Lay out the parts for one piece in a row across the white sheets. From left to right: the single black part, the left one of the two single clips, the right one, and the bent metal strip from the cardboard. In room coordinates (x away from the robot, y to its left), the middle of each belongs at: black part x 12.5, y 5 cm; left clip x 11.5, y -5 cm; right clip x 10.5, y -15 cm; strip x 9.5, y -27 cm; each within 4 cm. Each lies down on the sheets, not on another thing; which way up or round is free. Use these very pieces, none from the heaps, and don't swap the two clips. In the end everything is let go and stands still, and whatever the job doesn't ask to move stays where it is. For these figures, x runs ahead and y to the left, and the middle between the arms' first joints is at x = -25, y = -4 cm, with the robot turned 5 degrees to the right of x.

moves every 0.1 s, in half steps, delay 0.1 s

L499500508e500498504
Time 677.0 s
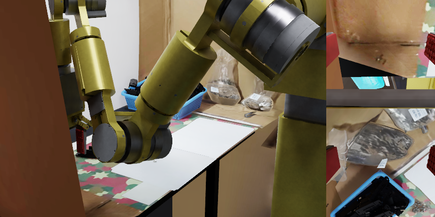C519 R566592675500600502521501402085e573564631 L449617494500600502557499582085e479588459

R498498498 L497502528502498498500e498494516
R498498498 L494502554502496496500e497486530
L493500578503496494500e493476545
L491498596503496494500e494470556
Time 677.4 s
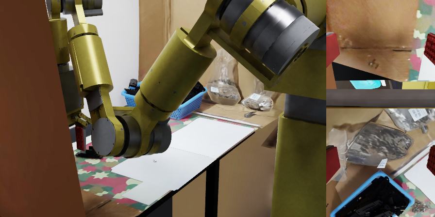C519 R566592675500600502521501402085e573564631 L448617501502600502556497583085e478585464

L491496610503496494500e493462564
L497494616502496496500e496454568
L498492619500496498500e498450572
L501490617498496500500e502442573
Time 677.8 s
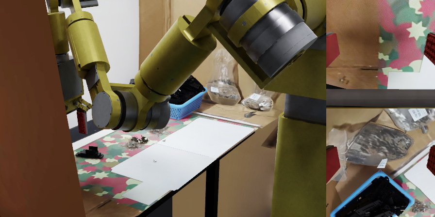C519 R566592675500600502521501402085e573564631 L446617525506600504552494585085e477577477

L503488609498496502500e504440569
L507488597498496502500e507442563
L506488585496496504500e510444555
L504490571495496505500e513448548
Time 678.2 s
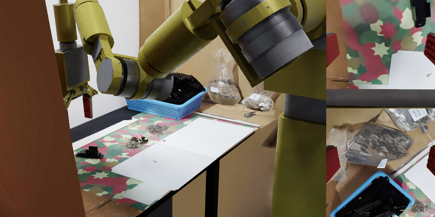C519 R566592675500600502521501402085e573564631 L447615548505600502549496587085e478564491

L504490553497496506500e512460538
L504492539499498506500e509472525
L503496523e506482515
L501500506e503492506
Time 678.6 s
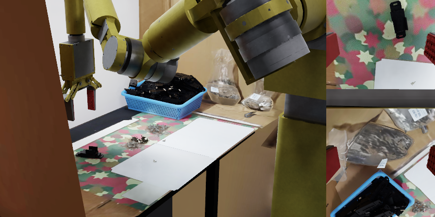C519 R566592675500600502521501402085e573564631 L448613558501600500547500588085e480556499

L500500502
hold
hold
hold
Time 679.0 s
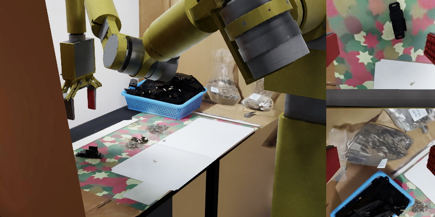C519 R566592675500600502521501402085e573564631 L447613559500600500547500588085e481555500

hold
L504528515500490500500e505500507
L509590543498470498500e516504514
L514632552498458498500e522506521
L514604532498466500500e519510512
L507544509498488500500e507506505
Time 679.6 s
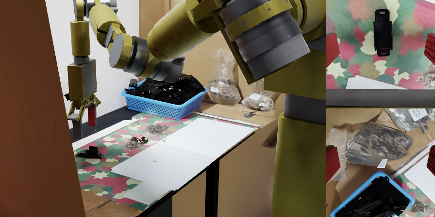C519 R566592675500600502521501402085e573564631 L449632568500600500525500597085e483556502

L502508500
hold
hold
hold
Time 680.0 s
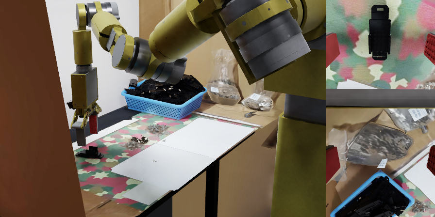C519 R566592675500600502521501402085e573564631 L449635568501600499522501598085e484557503

hold
L500512500500500500462
L500524500500500500462
L502520498500502500472
L500518498500502500491e487504486
L500520498500500500506e484500486
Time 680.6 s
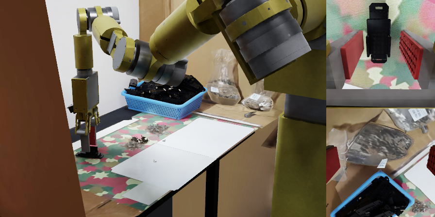C519 R566592675500600502521501402085e573564631 L450639569501600500523500597041e484558502

L497514494
L498512498
L500514500
L500510500
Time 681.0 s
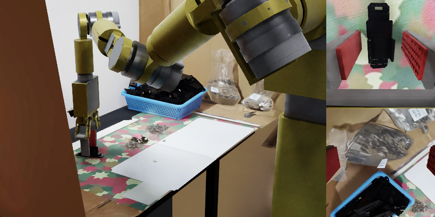C519 R566592675500600502521501402085e573564631 L450641569500600500523500597045e483558501

L500508500e487494492
L500504500500500500475e487494490
L496500496500500502475
L500500498500500500484
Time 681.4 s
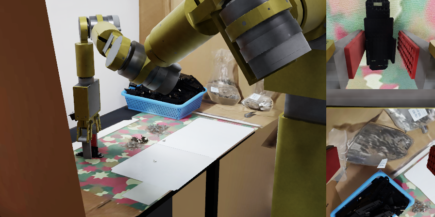C519 R566592675500600502521501402085e573564631 L450643569501600500523500597032e482557500

L500502500500500500493
L500500500500500500493
L500500500500502500493
L500492500500500500474
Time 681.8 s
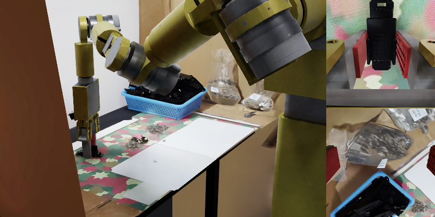C519 R566592675500600502521501402085e573564631 L450643569500600500523500597027e481557500

L500482500
L500476500
L500474500
L500474502e485480494
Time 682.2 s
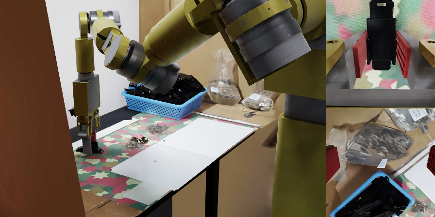C519 R566592675500600502521501402085e573564631 L450640569500600500524500597027e481556500

L498478502e485478494
L494490497
hold
hold
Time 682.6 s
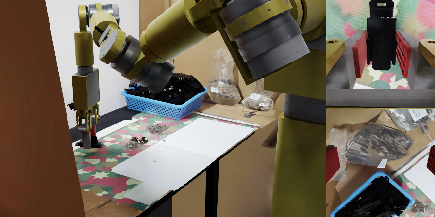C519 R566592675500600502521501402085e573564631 L450636568500600500523500597027e479554499

hold
L504500500e500502500
L512502499e500512496
L527506497498498502490e501522492
L541510493e502534486
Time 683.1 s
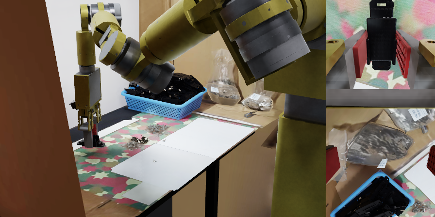C519 R566592675500600502521501402085e573564631 L451636569500600501523499597027e479554499

L554512488500500502490e502546480
L566514484500498502490e505552476
L575516476498498502490e509552477
L584514469e513554475
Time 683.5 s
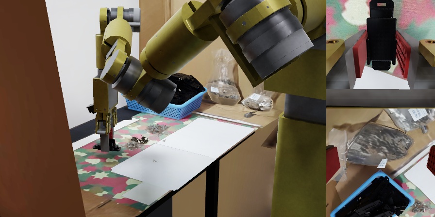C519 R566592675500600502521501402085e573564631 L465638566498600499520501598027e480565494

L591512464500498500490e513556471
L591510460e516554470
L590508456e518550470
L584506455502500498490e516546470
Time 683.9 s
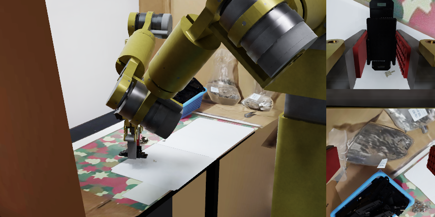C519 R566592675500600502521501402085e573564631 L484640558498600499519502598027e483576488

L576504456e515540472
L561502461500500496490e515532478
L546500471e512524483
L526500483502498498490e507514489
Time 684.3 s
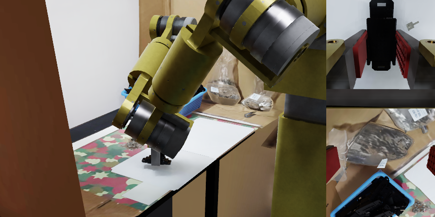C519 R566592675500600502521501402085e573564631 L499640549500600499518501598027e486584483

L511500495e503506494
hold
hold
hold
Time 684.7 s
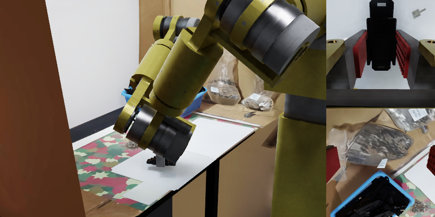C519 R566592675500600502521501402085e573564631 L501640548500600500517500598027e487586482

hold
L500506500
L500512500
L500512498e526522501
L500508498e532524504
L506506501
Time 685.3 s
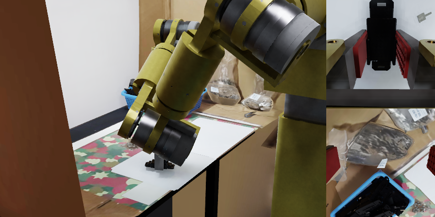C519 R566592675500600502521501402085e573564631 L500642547499600500517500599027e489588481

L502506500
L500504500500502500520
L500500500500502500521e514508504
L500500500500500500519e513508506
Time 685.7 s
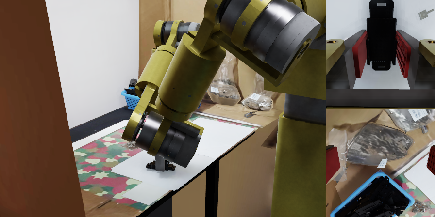C519 R566592675500600502521501402085e573564631 L501643547500600500517500598034e491589481

L502500500500500500506
hold
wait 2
L500488500
L500476500
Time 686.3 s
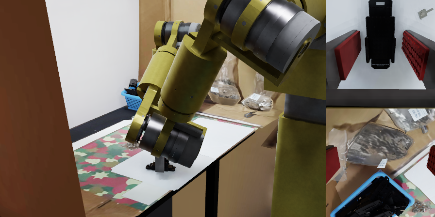C519 R566592675500600502521501402085e573564631 L501643547500600500518500598046e492590482

L500484502
L500484502
L500474500e512498516
L500472502e512498518
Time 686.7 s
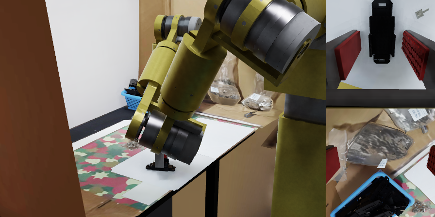C519 R566592675500600502521501402085e573564631 L501639547499600499518501598046e492589483

L502480502
L500484500
L500484500
L500488502500500500478
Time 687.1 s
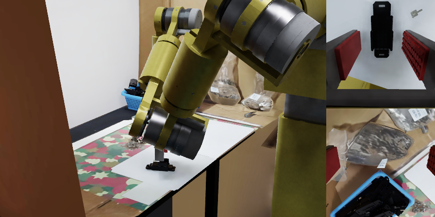C519 R566592675500600502521501402085e573564631 L501634547500600500518501598046e493588486

L500494502500500500478
L500498500500500500487
hold
hold
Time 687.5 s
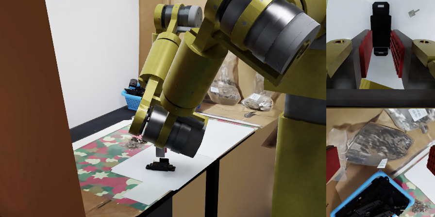C519 R566592675500600502521501402085e573564631 L501633547500600500518500598021e493588486

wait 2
Le500500502
L500500504500508500500e500498502
L499502508500518500500e498494504
L497502510500524500500e496492504
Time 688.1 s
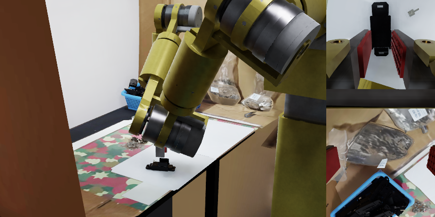C519 R566592675500600502521501402085e573564631 L501633547500600500520501598022e493588487

L495504511500530500500e493490505
L494504515500536500500e493488507
L494504515500540500500e493488507
L494504517500542500500e491486509
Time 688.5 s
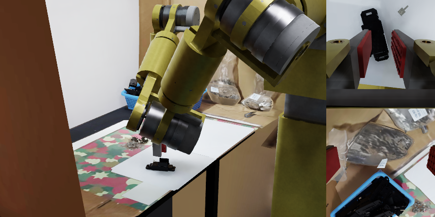C519 R566592675500600502521501402085e573564631 L500634550500600499547501588022e492586488

L494506517498544500500e491484509
L492506517500546500500e491484509
L490504519500546500500e491486507
L490506517500546502500e491484509
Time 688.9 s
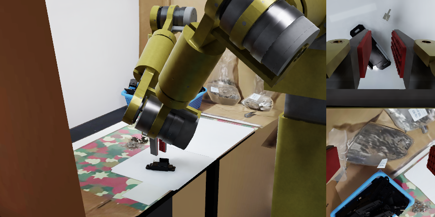C519 R566592675500600502521501402085e573564631 L498635554500600499575500566022e490583489

L492506515500542502500e491486505
L492504513500538500500e493488507
L490502515500536500500e493488505
L490504513500532500500e493488505
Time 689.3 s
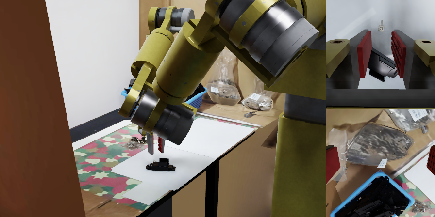C519 R566592675500600502521501402085e573564631 L497636557500600499592500538022e488580491

L493504509500524500500e496492504
L495502505500516500500e498494502
L498500502500510500500e498496502
Le500498500
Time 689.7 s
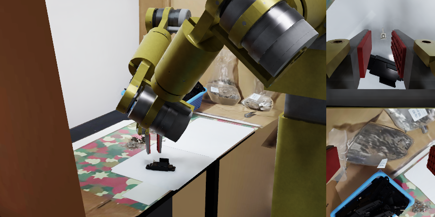C519 R566592675500600502521501402085e573564631 L495637559500600499597500522022e487578491

hold
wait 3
L502516502500496500500e504506496
L506548501500486500500e511520489
L506552499500484500500e512524487
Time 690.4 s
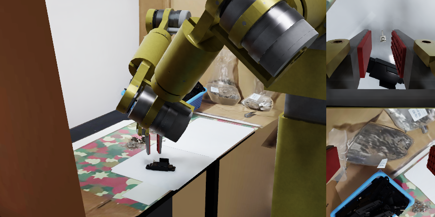C519 R566592675500600502521501402085e573564631 L496639560500600500597500524022e487579491

L504526496498492500500e507512495
L502506498
hold
hold
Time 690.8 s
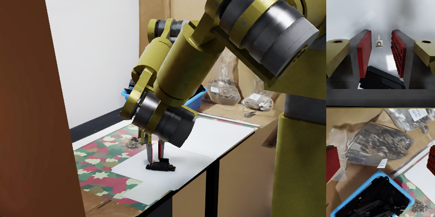C519 R566592675500600502521501402085e573564631 L496644560500600499596500529022e489581490

hold
L500500500500500500485
L500500500500500500485
L500500500500500500492
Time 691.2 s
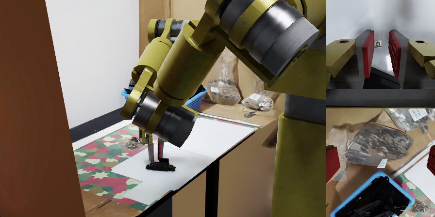C519 R566592675500600502521501402085e573564631 L497644560500600499596500529011e489581490

hold
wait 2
L500492500
L500484500
L500478500
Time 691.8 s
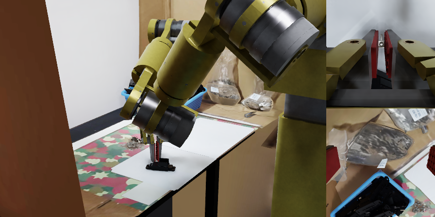C519 R566592675500600502521501402085e573564631 L497644560500600499596500529007e489581491

L500472500e509502507
L500472502e511502509
L502482502
L500492500
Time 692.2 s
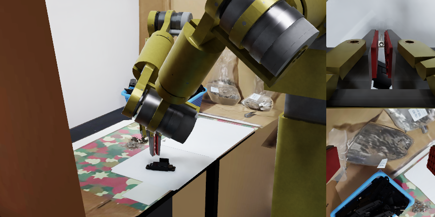C519 R566592675500600502521501402085e573564631 L496639560500600499595500530007e490580492

hold
hold
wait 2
L539510525e520498520
L609522567e558490559
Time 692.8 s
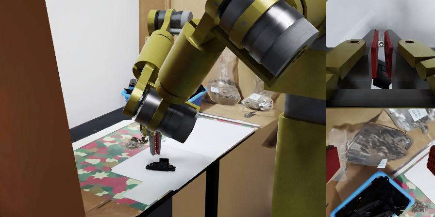C519 R566592675500600502521501402085e573564631 L498638561500600499596500530007e491580494

L621518570e565486564
L559506531e533494530
L511500505
hold
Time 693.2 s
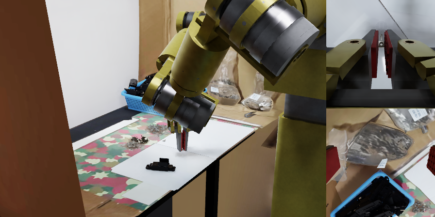C519 R566592675500600502521501402085e573564631 L515641572500600500596500529007e500578503

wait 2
L500508500
L500514500
L500510498
L500508498
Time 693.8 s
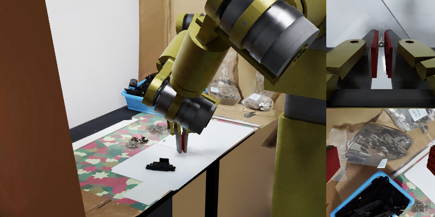C519 R566592675500600502521501402085e573564631 L515642571500600499596500529007e500578502

L500506500
L500504500e514512498
L500502500500500500514e514512498
L504502500500500500514
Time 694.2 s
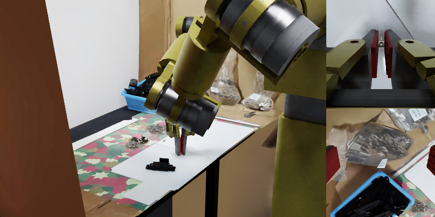C519 R566592675500600502521501402085e573564631 L515644571500600500596500529008e501580502

L500500500500500500511
hold
hold
hold
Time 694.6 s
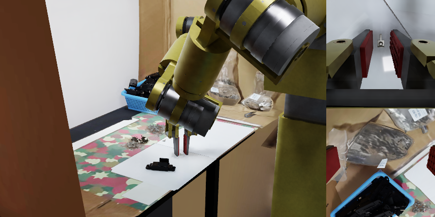C519 R566592675500600502521501402085e573564631 L515644571500600500596500529019e502580502

hold
L500488500
L500476500
L500474502502500500540
L500472502502500500540
L500472500500500500540
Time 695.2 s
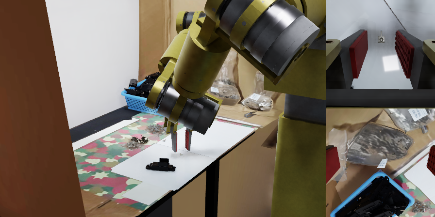C519 R566592675500600502521501402085e573564631 L515640571500600500596500529040e502579503

L500474502500500500533
L500476502500500500521
L500486500500500500511
hold
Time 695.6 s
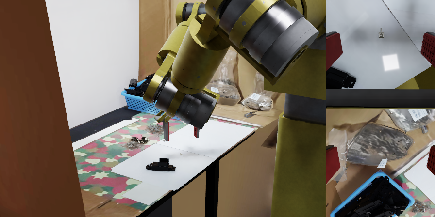C519 R566592675500600502521501402085e573564631 L515635571500600499596500529080e501576504

hold
hold
L480494486e487502490
L431474450498500498500e456506465
L380450410e427504439
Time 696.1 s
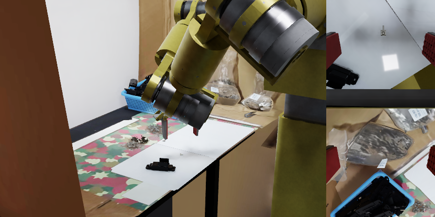C519 R566592675500600502521501402085e573564631 L512632568501600499596499529082e498576502

L354434388e412500421
L366432392e422492425
L412452427504498502500e450492448
L465480474e480498478
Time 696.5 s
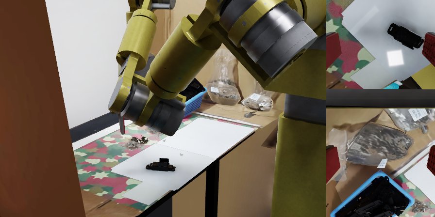C519 R566592675500600502521501402085e573564631 L484619546501600499596499529082e483576488

L493496495
hold
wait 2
R501512494500496500500e503512492
R503546478502486496500e513542471
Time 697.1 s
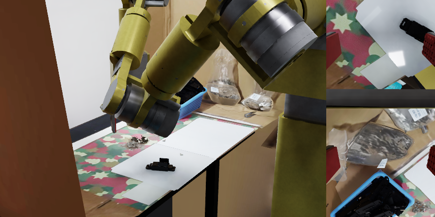C519 R566592675500600502521502402085e574565630 L481618543500600500596500530082e480576485

R507584457503474494500e531576445
R512608435501464494500e547596425
R520616418500460496500e563600411
R525610406498460500500e572590404
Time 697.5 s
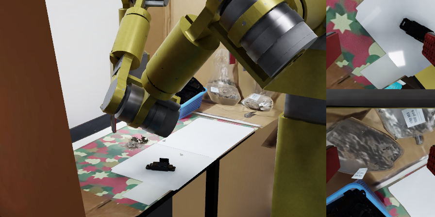C519 R568610664502600503542502409085e581580619 L481618543500600500596500530082e480576485

R525592404494464501500e571570410
R524568418494470501500e559548426
R516540448496482502500e538526454
R507514479e514508484
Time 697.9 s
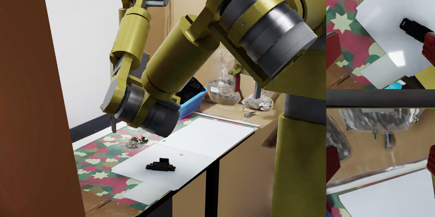C519 R573628646501600501563500422085e594594602 L481618543500600500596500530082e480576485

R502502496
hold
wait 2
R498512500500500500460
R496524500500500500460
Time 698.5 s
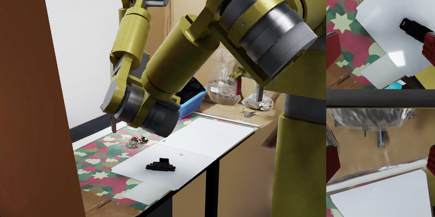C519 R574629645501600500564500423080e596595600 L481618543500600500596500530082e480576485

R498522500500500500460
R498522500500500500471
R496524498500500500490
R498520498
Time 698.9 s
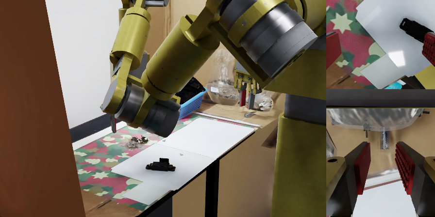C519 R573634645500600501564501423027e599596598 L481618543500600500596500530082e480576485

R500522498
R498526500
R500516498
R502512498
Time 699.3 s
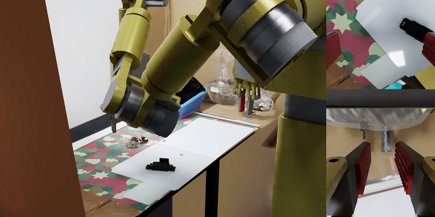C519 R572639645500600501564501424026e601598596 L481618543500600500596500530082e480576485

R500514500
R500512500
R500508500e509508509
R500506500e507506509
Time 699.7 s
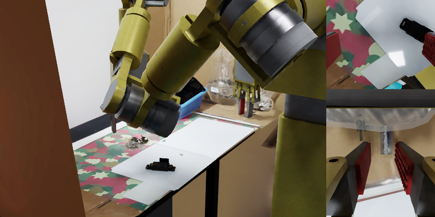C519 R572641645499600500564501424026e602599595 L481618543500600500596500530082e480576485

R502506502
R502502500498500500484
R500500500498500500484
R500500500500500500491
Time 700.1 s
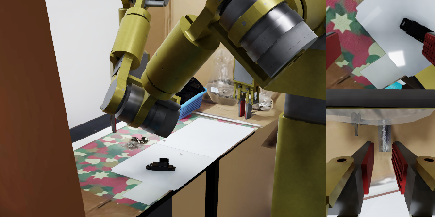C519 R571642644499600500565500424015e603599595 L481618543500600500596500530082e480576485

hold
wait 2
R498494498
R496488496
R491490493
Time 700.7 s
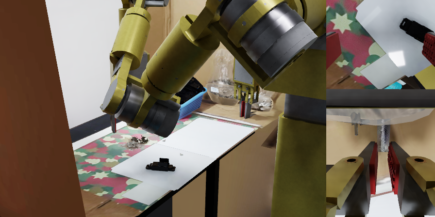C519 R572641644500600499565500424011e603599595 L481618543500600500596500530082e480576485

R487492490
R487494490
R489494491
R489494491
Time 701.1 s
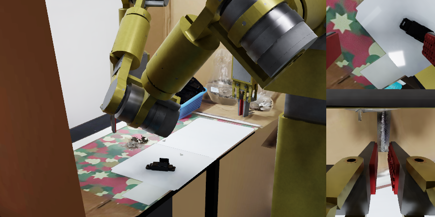C519 R570640643500600500564500424011e601598595 L481618543500600500596500530082e480576485

R493496495
R491490493e499500508
R487482488e493496509
R485480490
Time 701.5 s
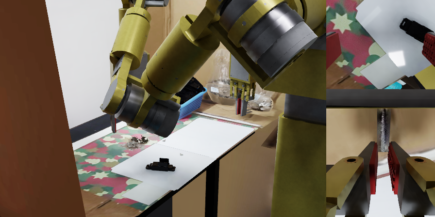C519 R567638640500600499564500423011e600597595 L481618543500600500596500530082e480576485

R485480488
R491488495
R496498500
hold
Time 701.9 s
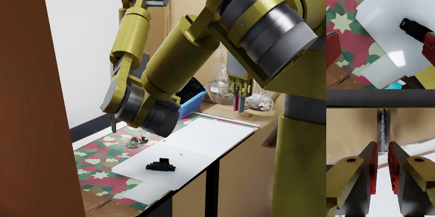C519 R565635639500600500565500424011e598596595 L481618543500600500596500530082e480576485

hold
R493500495e500500498
R470504480e500498496
R444508461502500500500e503498492
R430512446502498502500e503498490
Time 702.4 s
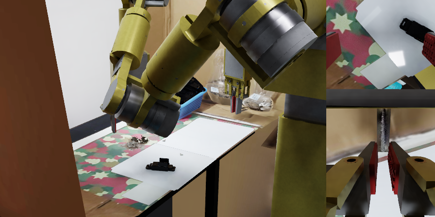C519 R561636636500600500564500423011e598595595 L481618543500600500596500530082e480576485

R427514431e503498490
R432516424502498500500e503498492
R446516427e503498494
R463514441e503498494
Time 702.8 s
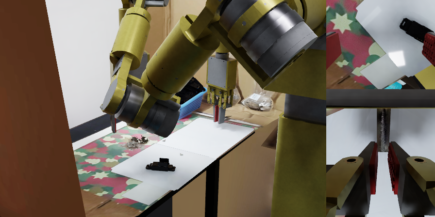C519 R546639621499600501564501423011e599595593 L481618543500600500596500530082e480576485

R478510463e502500496
R494504485e502500498
R500500498
hold
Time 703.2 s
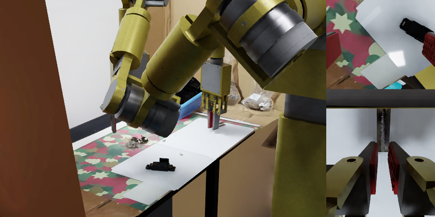C519 R542641615499600501564501423011e599595592 L481618543500600500596500530082e480576485

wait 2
R500506500
R500512500
R500510500
R500508500e504498486
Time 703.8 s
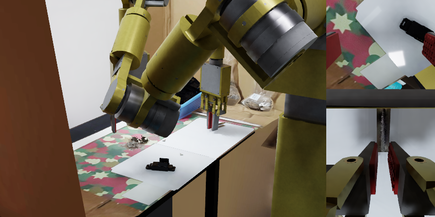C519 R541641614499600501564502424011e599595592 L481618543500600500596500530082e480576485

R500506500e504498486
R500504498
R500502500502500500518
R500502500502500500518
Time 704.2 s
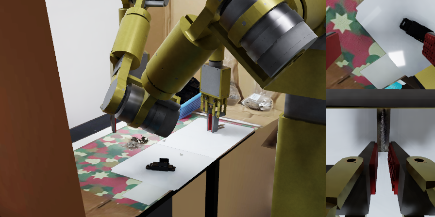C519 R541643614499600502565502424013e600595591 L481618543500600500596500530082e480576485

R500502500500500500513
hold
hold
hold
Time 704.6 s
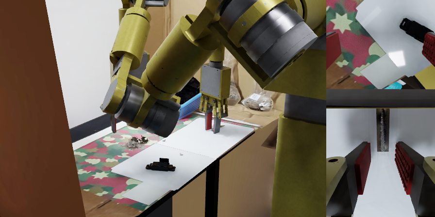C519 R541643615499600502565502424026e600595591 L481618543500600500596500530082e480576485

hold
R500488500
R500476500
R500472502500500500540
R500472500500500500540
R498472500500500500540
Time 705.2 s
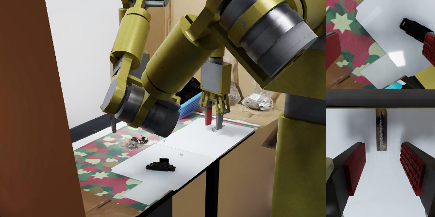C519 R542639615500600502565502424047e598594592 L481618543500600500596500530082e480576485

R498474500500500500526
R498476502500500502514
R498486502500500502506
hold
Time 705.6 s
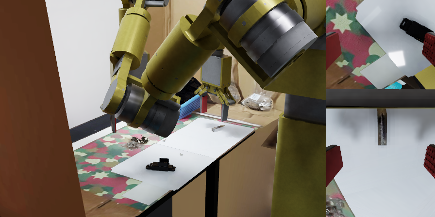C519 R542634615499600502564502424081e596592594 L481618543500600500596500530082e480576485

hold
hold
R498500504500504498500e496498502
R492500517500512496500e485490508
R486500533499520494500e474482517
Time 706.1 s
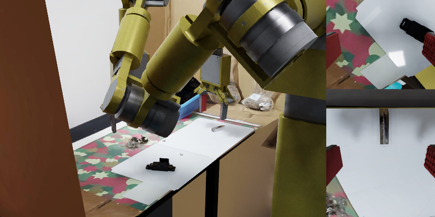C519 R541633616500600502563502422081e594591594 L481618543500600500596500530082e480576485

R483498546495530491500e461470526
R478496554493538489500e450460530
R474490551491542487500e444448536
R472482547487544486500e441438541
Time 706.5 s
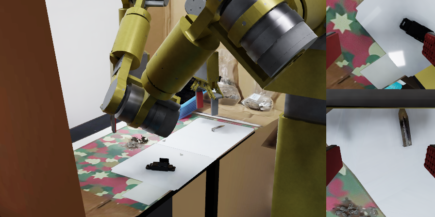C519 R537633625507600497541494409081e586584600 L481618543500600500596500530082e480576485

R470476537482546486500e441428541
R467468520479546488500e443418542
R465460504475542489500e449414538
R463452486473538489500e453410537
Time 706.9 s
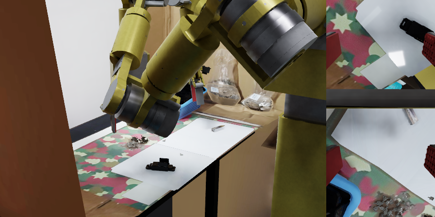C519 R530627631514597479505478403081e573568608 L481618543500600500596500530082e480576485

R461442469473532491500e462408534
R460438459473526493500e470410529
R465434452473520493500e477416527
R470434450475514493500e483426522
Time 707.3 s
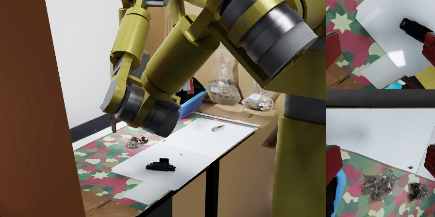C519 R522615623513589456480459411081e566550614 L481618543500600500596500530082e480576485

R475442455480510496500e490438517
R482454466486506498500e493456505
R490474479492502499500e498474504
R497490492e500492500
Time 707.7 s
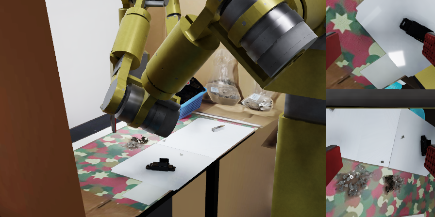C519 R517604615512581443473448419081e563538618 L481618543500600500596500530082e480576485

hold
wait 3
R500502500e500500500
R498510502504500498500e500496500
R496520504509500495500e500490500
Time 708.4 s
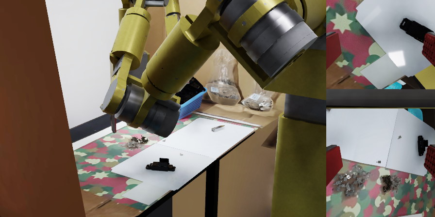C519 R517604615513581443473448419081e563536618 L481618543500600500596500530082e480576485

R496530504511498493500e500486502
R496538504513494493500e500482502
R496542504517492496500e498478500
R495544507521490496500e499476494
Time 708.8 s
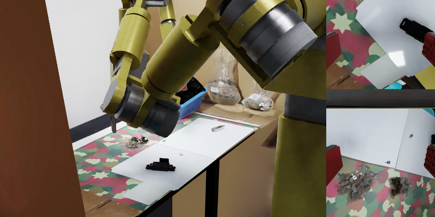C519 R516612616517586452472457414081e563533619 L481618543500600500596500530082e480576485

R492546501521488496500e500472502
R493548505524484499500e500472500
R491546505524480503500e499474494
R487542494521478507500e502468502
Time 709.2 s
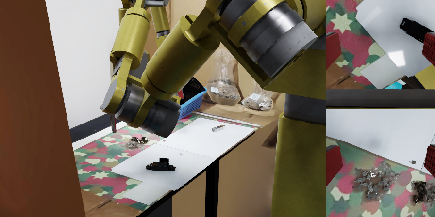C519 R514623617522593470481473405081e563527619 L481618543500600500596500530082e480576485

R486538500523474507500e502464504
R478530479517472512500e500472498
R476528467514472516500e504466496
R479522475516470514500e502470498
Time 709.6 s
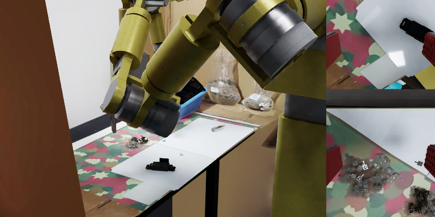C519 R509631614518598488502488401081e563520619 L481618543500600500596500530082e480576485

R479516459510468515500e502478500
R480514447504470515500e504476498
R484508448502474514500e502480498
R486504448501476512500e504480498
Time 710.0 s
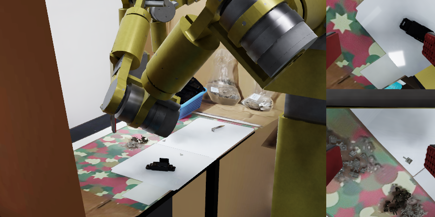C519 R505635605508600499526497403081e564515618 L481618543500600500596500530082e480576485

R493502457501480510500e502486498
R494502465499486508500e502486500
R498500482500492504500e502494498
R499500494e500496500
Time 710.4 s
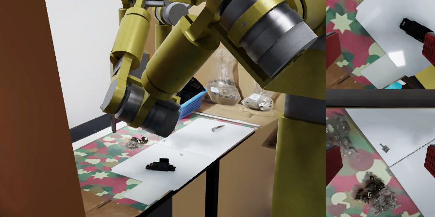C519 R503636596501600500538499407081e565512618 L481618543500600500596500530082e480576485

hold
hold
hold
hold
R500500496500490500460
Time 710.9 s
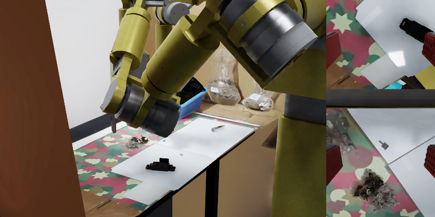C519 R503635596501600500538500408081e565511618 L481618543500600500596500530082e480576485

R500500496500480500460
R498500496500478500460
R498500496500478500468
R500500498500448500488e499518526
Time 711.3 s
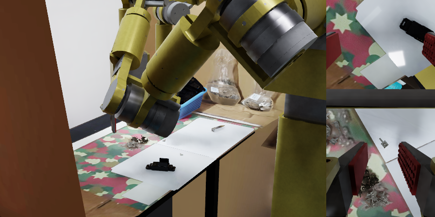C519 R502635596500600500551500414028e565512619 L481618543500600500596500530082e480576485

R500500500500420500500e498522534
R502502496498416498500
R502500496500416500500
R500500498500456500500
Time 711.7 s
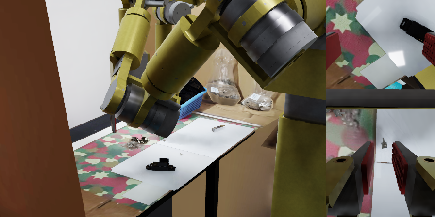C519 R502635596500600501591500459020e564515623 L481618543500600500596500530082e480576485

R500500500498494500500
hold
hold
hold
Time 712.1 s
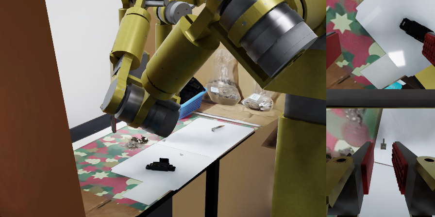C519 R502635596500600500595500469020e564516625 L481618543500600500596500530082e480576485

hold
R500518500500506500500e497514494
R500552498500514500500e493536487
R500558496500514498500e493542487
R502530498500508498500e497524492
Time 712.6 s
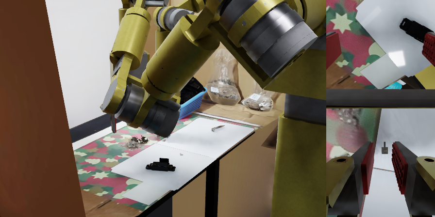C519 R502641596500600499593499462020e564519624 L481618543500600500596500530082e480576485

R502506498
hold
hold
hold
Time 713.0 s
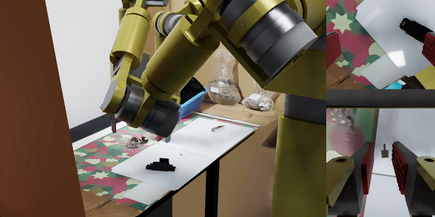C519 R502644596501600500592499460020e563522623 L481618543500600500596500530082e480576485

R500500500500500500487
R500500500500500500487
R500500500500500500493
hold
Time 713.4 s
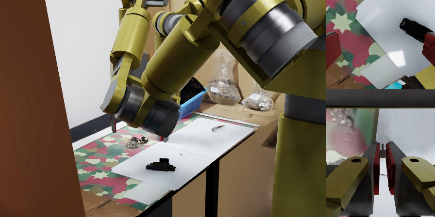C519 R502644596501600500592499460006e563522623 L481618543500600500596500530082e480576485

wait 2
R500492500500500500508
R500484500
R498478500
R498474500
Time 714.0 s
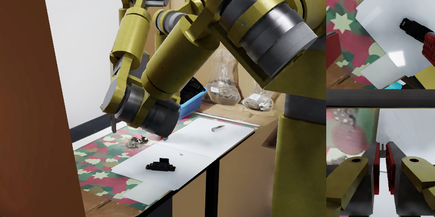C519 R502642596501600500592499461006e564520623 L481618543500600500596500530082e480576485

R500472500
R500480500
R498492502
hold
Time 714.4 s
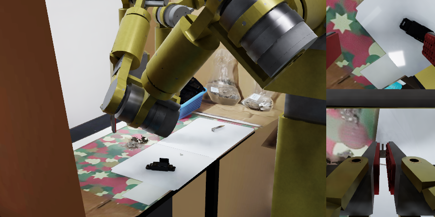C519 R502637595501600500592500461006e564517623 L481618543500600500596500530082e480576485

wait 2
R504500498e502496504
R512502497502498502500e503488510
R524504499504498504500e508478517
R540506499e509470523
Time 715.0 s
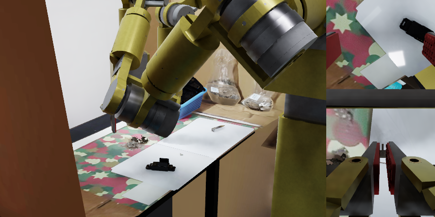C519 R504637594500600500592500461006e565515625 L481618543500600500596500530082e480576485

R557508498502498502500e513468526
R569510498e515464530
R579508497500498498500e515466526
R579508497498500496500e516470522
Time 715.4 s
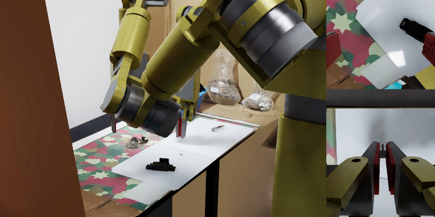C519 R517639592498600501592502461006e567508631 L481618543500600500596500530082e480576485

R566506500e512476518
R542502501498500498500e509484511
R514500502e504494504
hold
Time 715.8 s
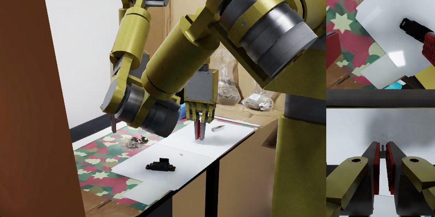C519 R529640592500600500592499461006e570504634 L481618543500600500596500530082e480576485

hold
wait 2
R500506500
R500512500
R500510500
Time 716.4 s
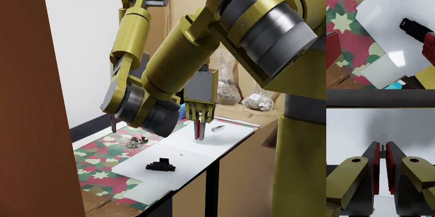C519 R529641592500600499592499461006e570504634 L481618543500600500596500530082e480576485

R502508500
R500506500e499518512
R500504500e498520516
R500504498500500500514
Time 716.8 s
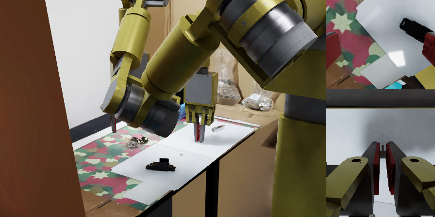C519 R529643593500600500592500461006e569506635 L481618543500600500596500530082e480576485

R500502500500500500514
R500500500500500500511
hold
hold
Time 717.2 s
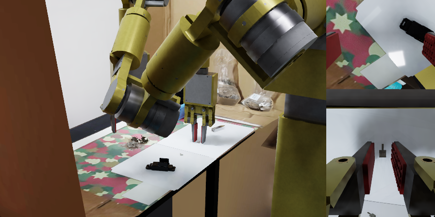C519 R529643593500600500592500461018e569507636 L481618543500600500596500530082e480576485

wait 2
R500488500
R500476500
R500472500
R500474500
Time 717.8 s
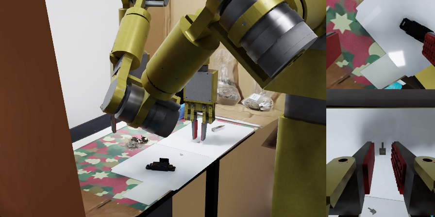C519 R529640593500600500592500461018e570505636 L481618543500600500596500530082e480576485

R500476500500500500540e504498515
R498474500500500500540e506500517
R498472498500502500540
R500472500500500500534
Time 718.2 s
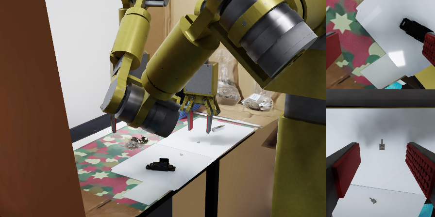C519 R529634593500600500592500461055e571503638 L481618543500600500596500530082e480576485

R500472500500500500522
R500478500500500500512
R498478498
R500474500
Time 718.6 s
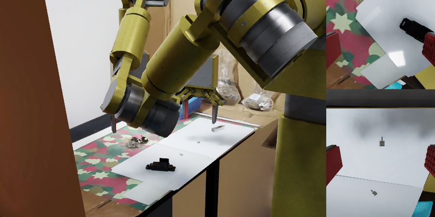C519 R529629593500600501592500461081e572500639 L481618543500600500596500530082e480576485

R500472500
R498482500
R498494500
hold
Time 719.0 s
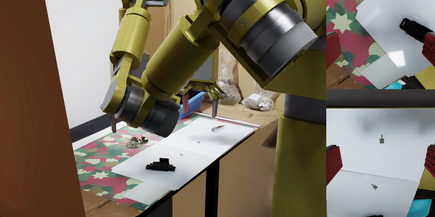C519 R529625593500600500592500461081e574498639 L481618543500600500596500530082e480576485

hold
hold
hold
hold
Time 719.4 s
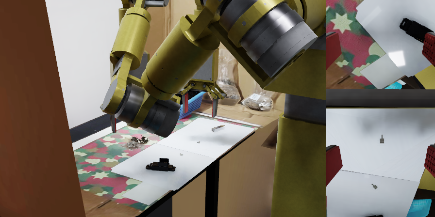C519 R529625593500600500592500461081e574498639 L481618543500600500596500530082e480576485

hold
hold
hold
hold
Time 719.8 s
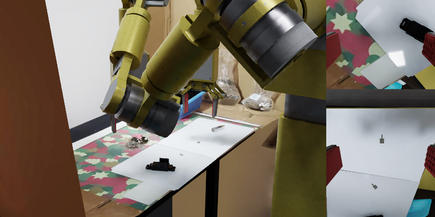C519 R529625593500600500592500461081e574498639 L481618543500600500596500530082e480576485

hold
hold
hold
hold
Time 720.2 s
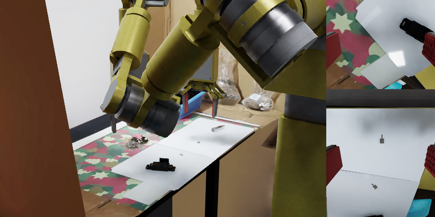C519 R529625593500600500592500461081e574498639 L481618543500600500596500530082e480576485

done
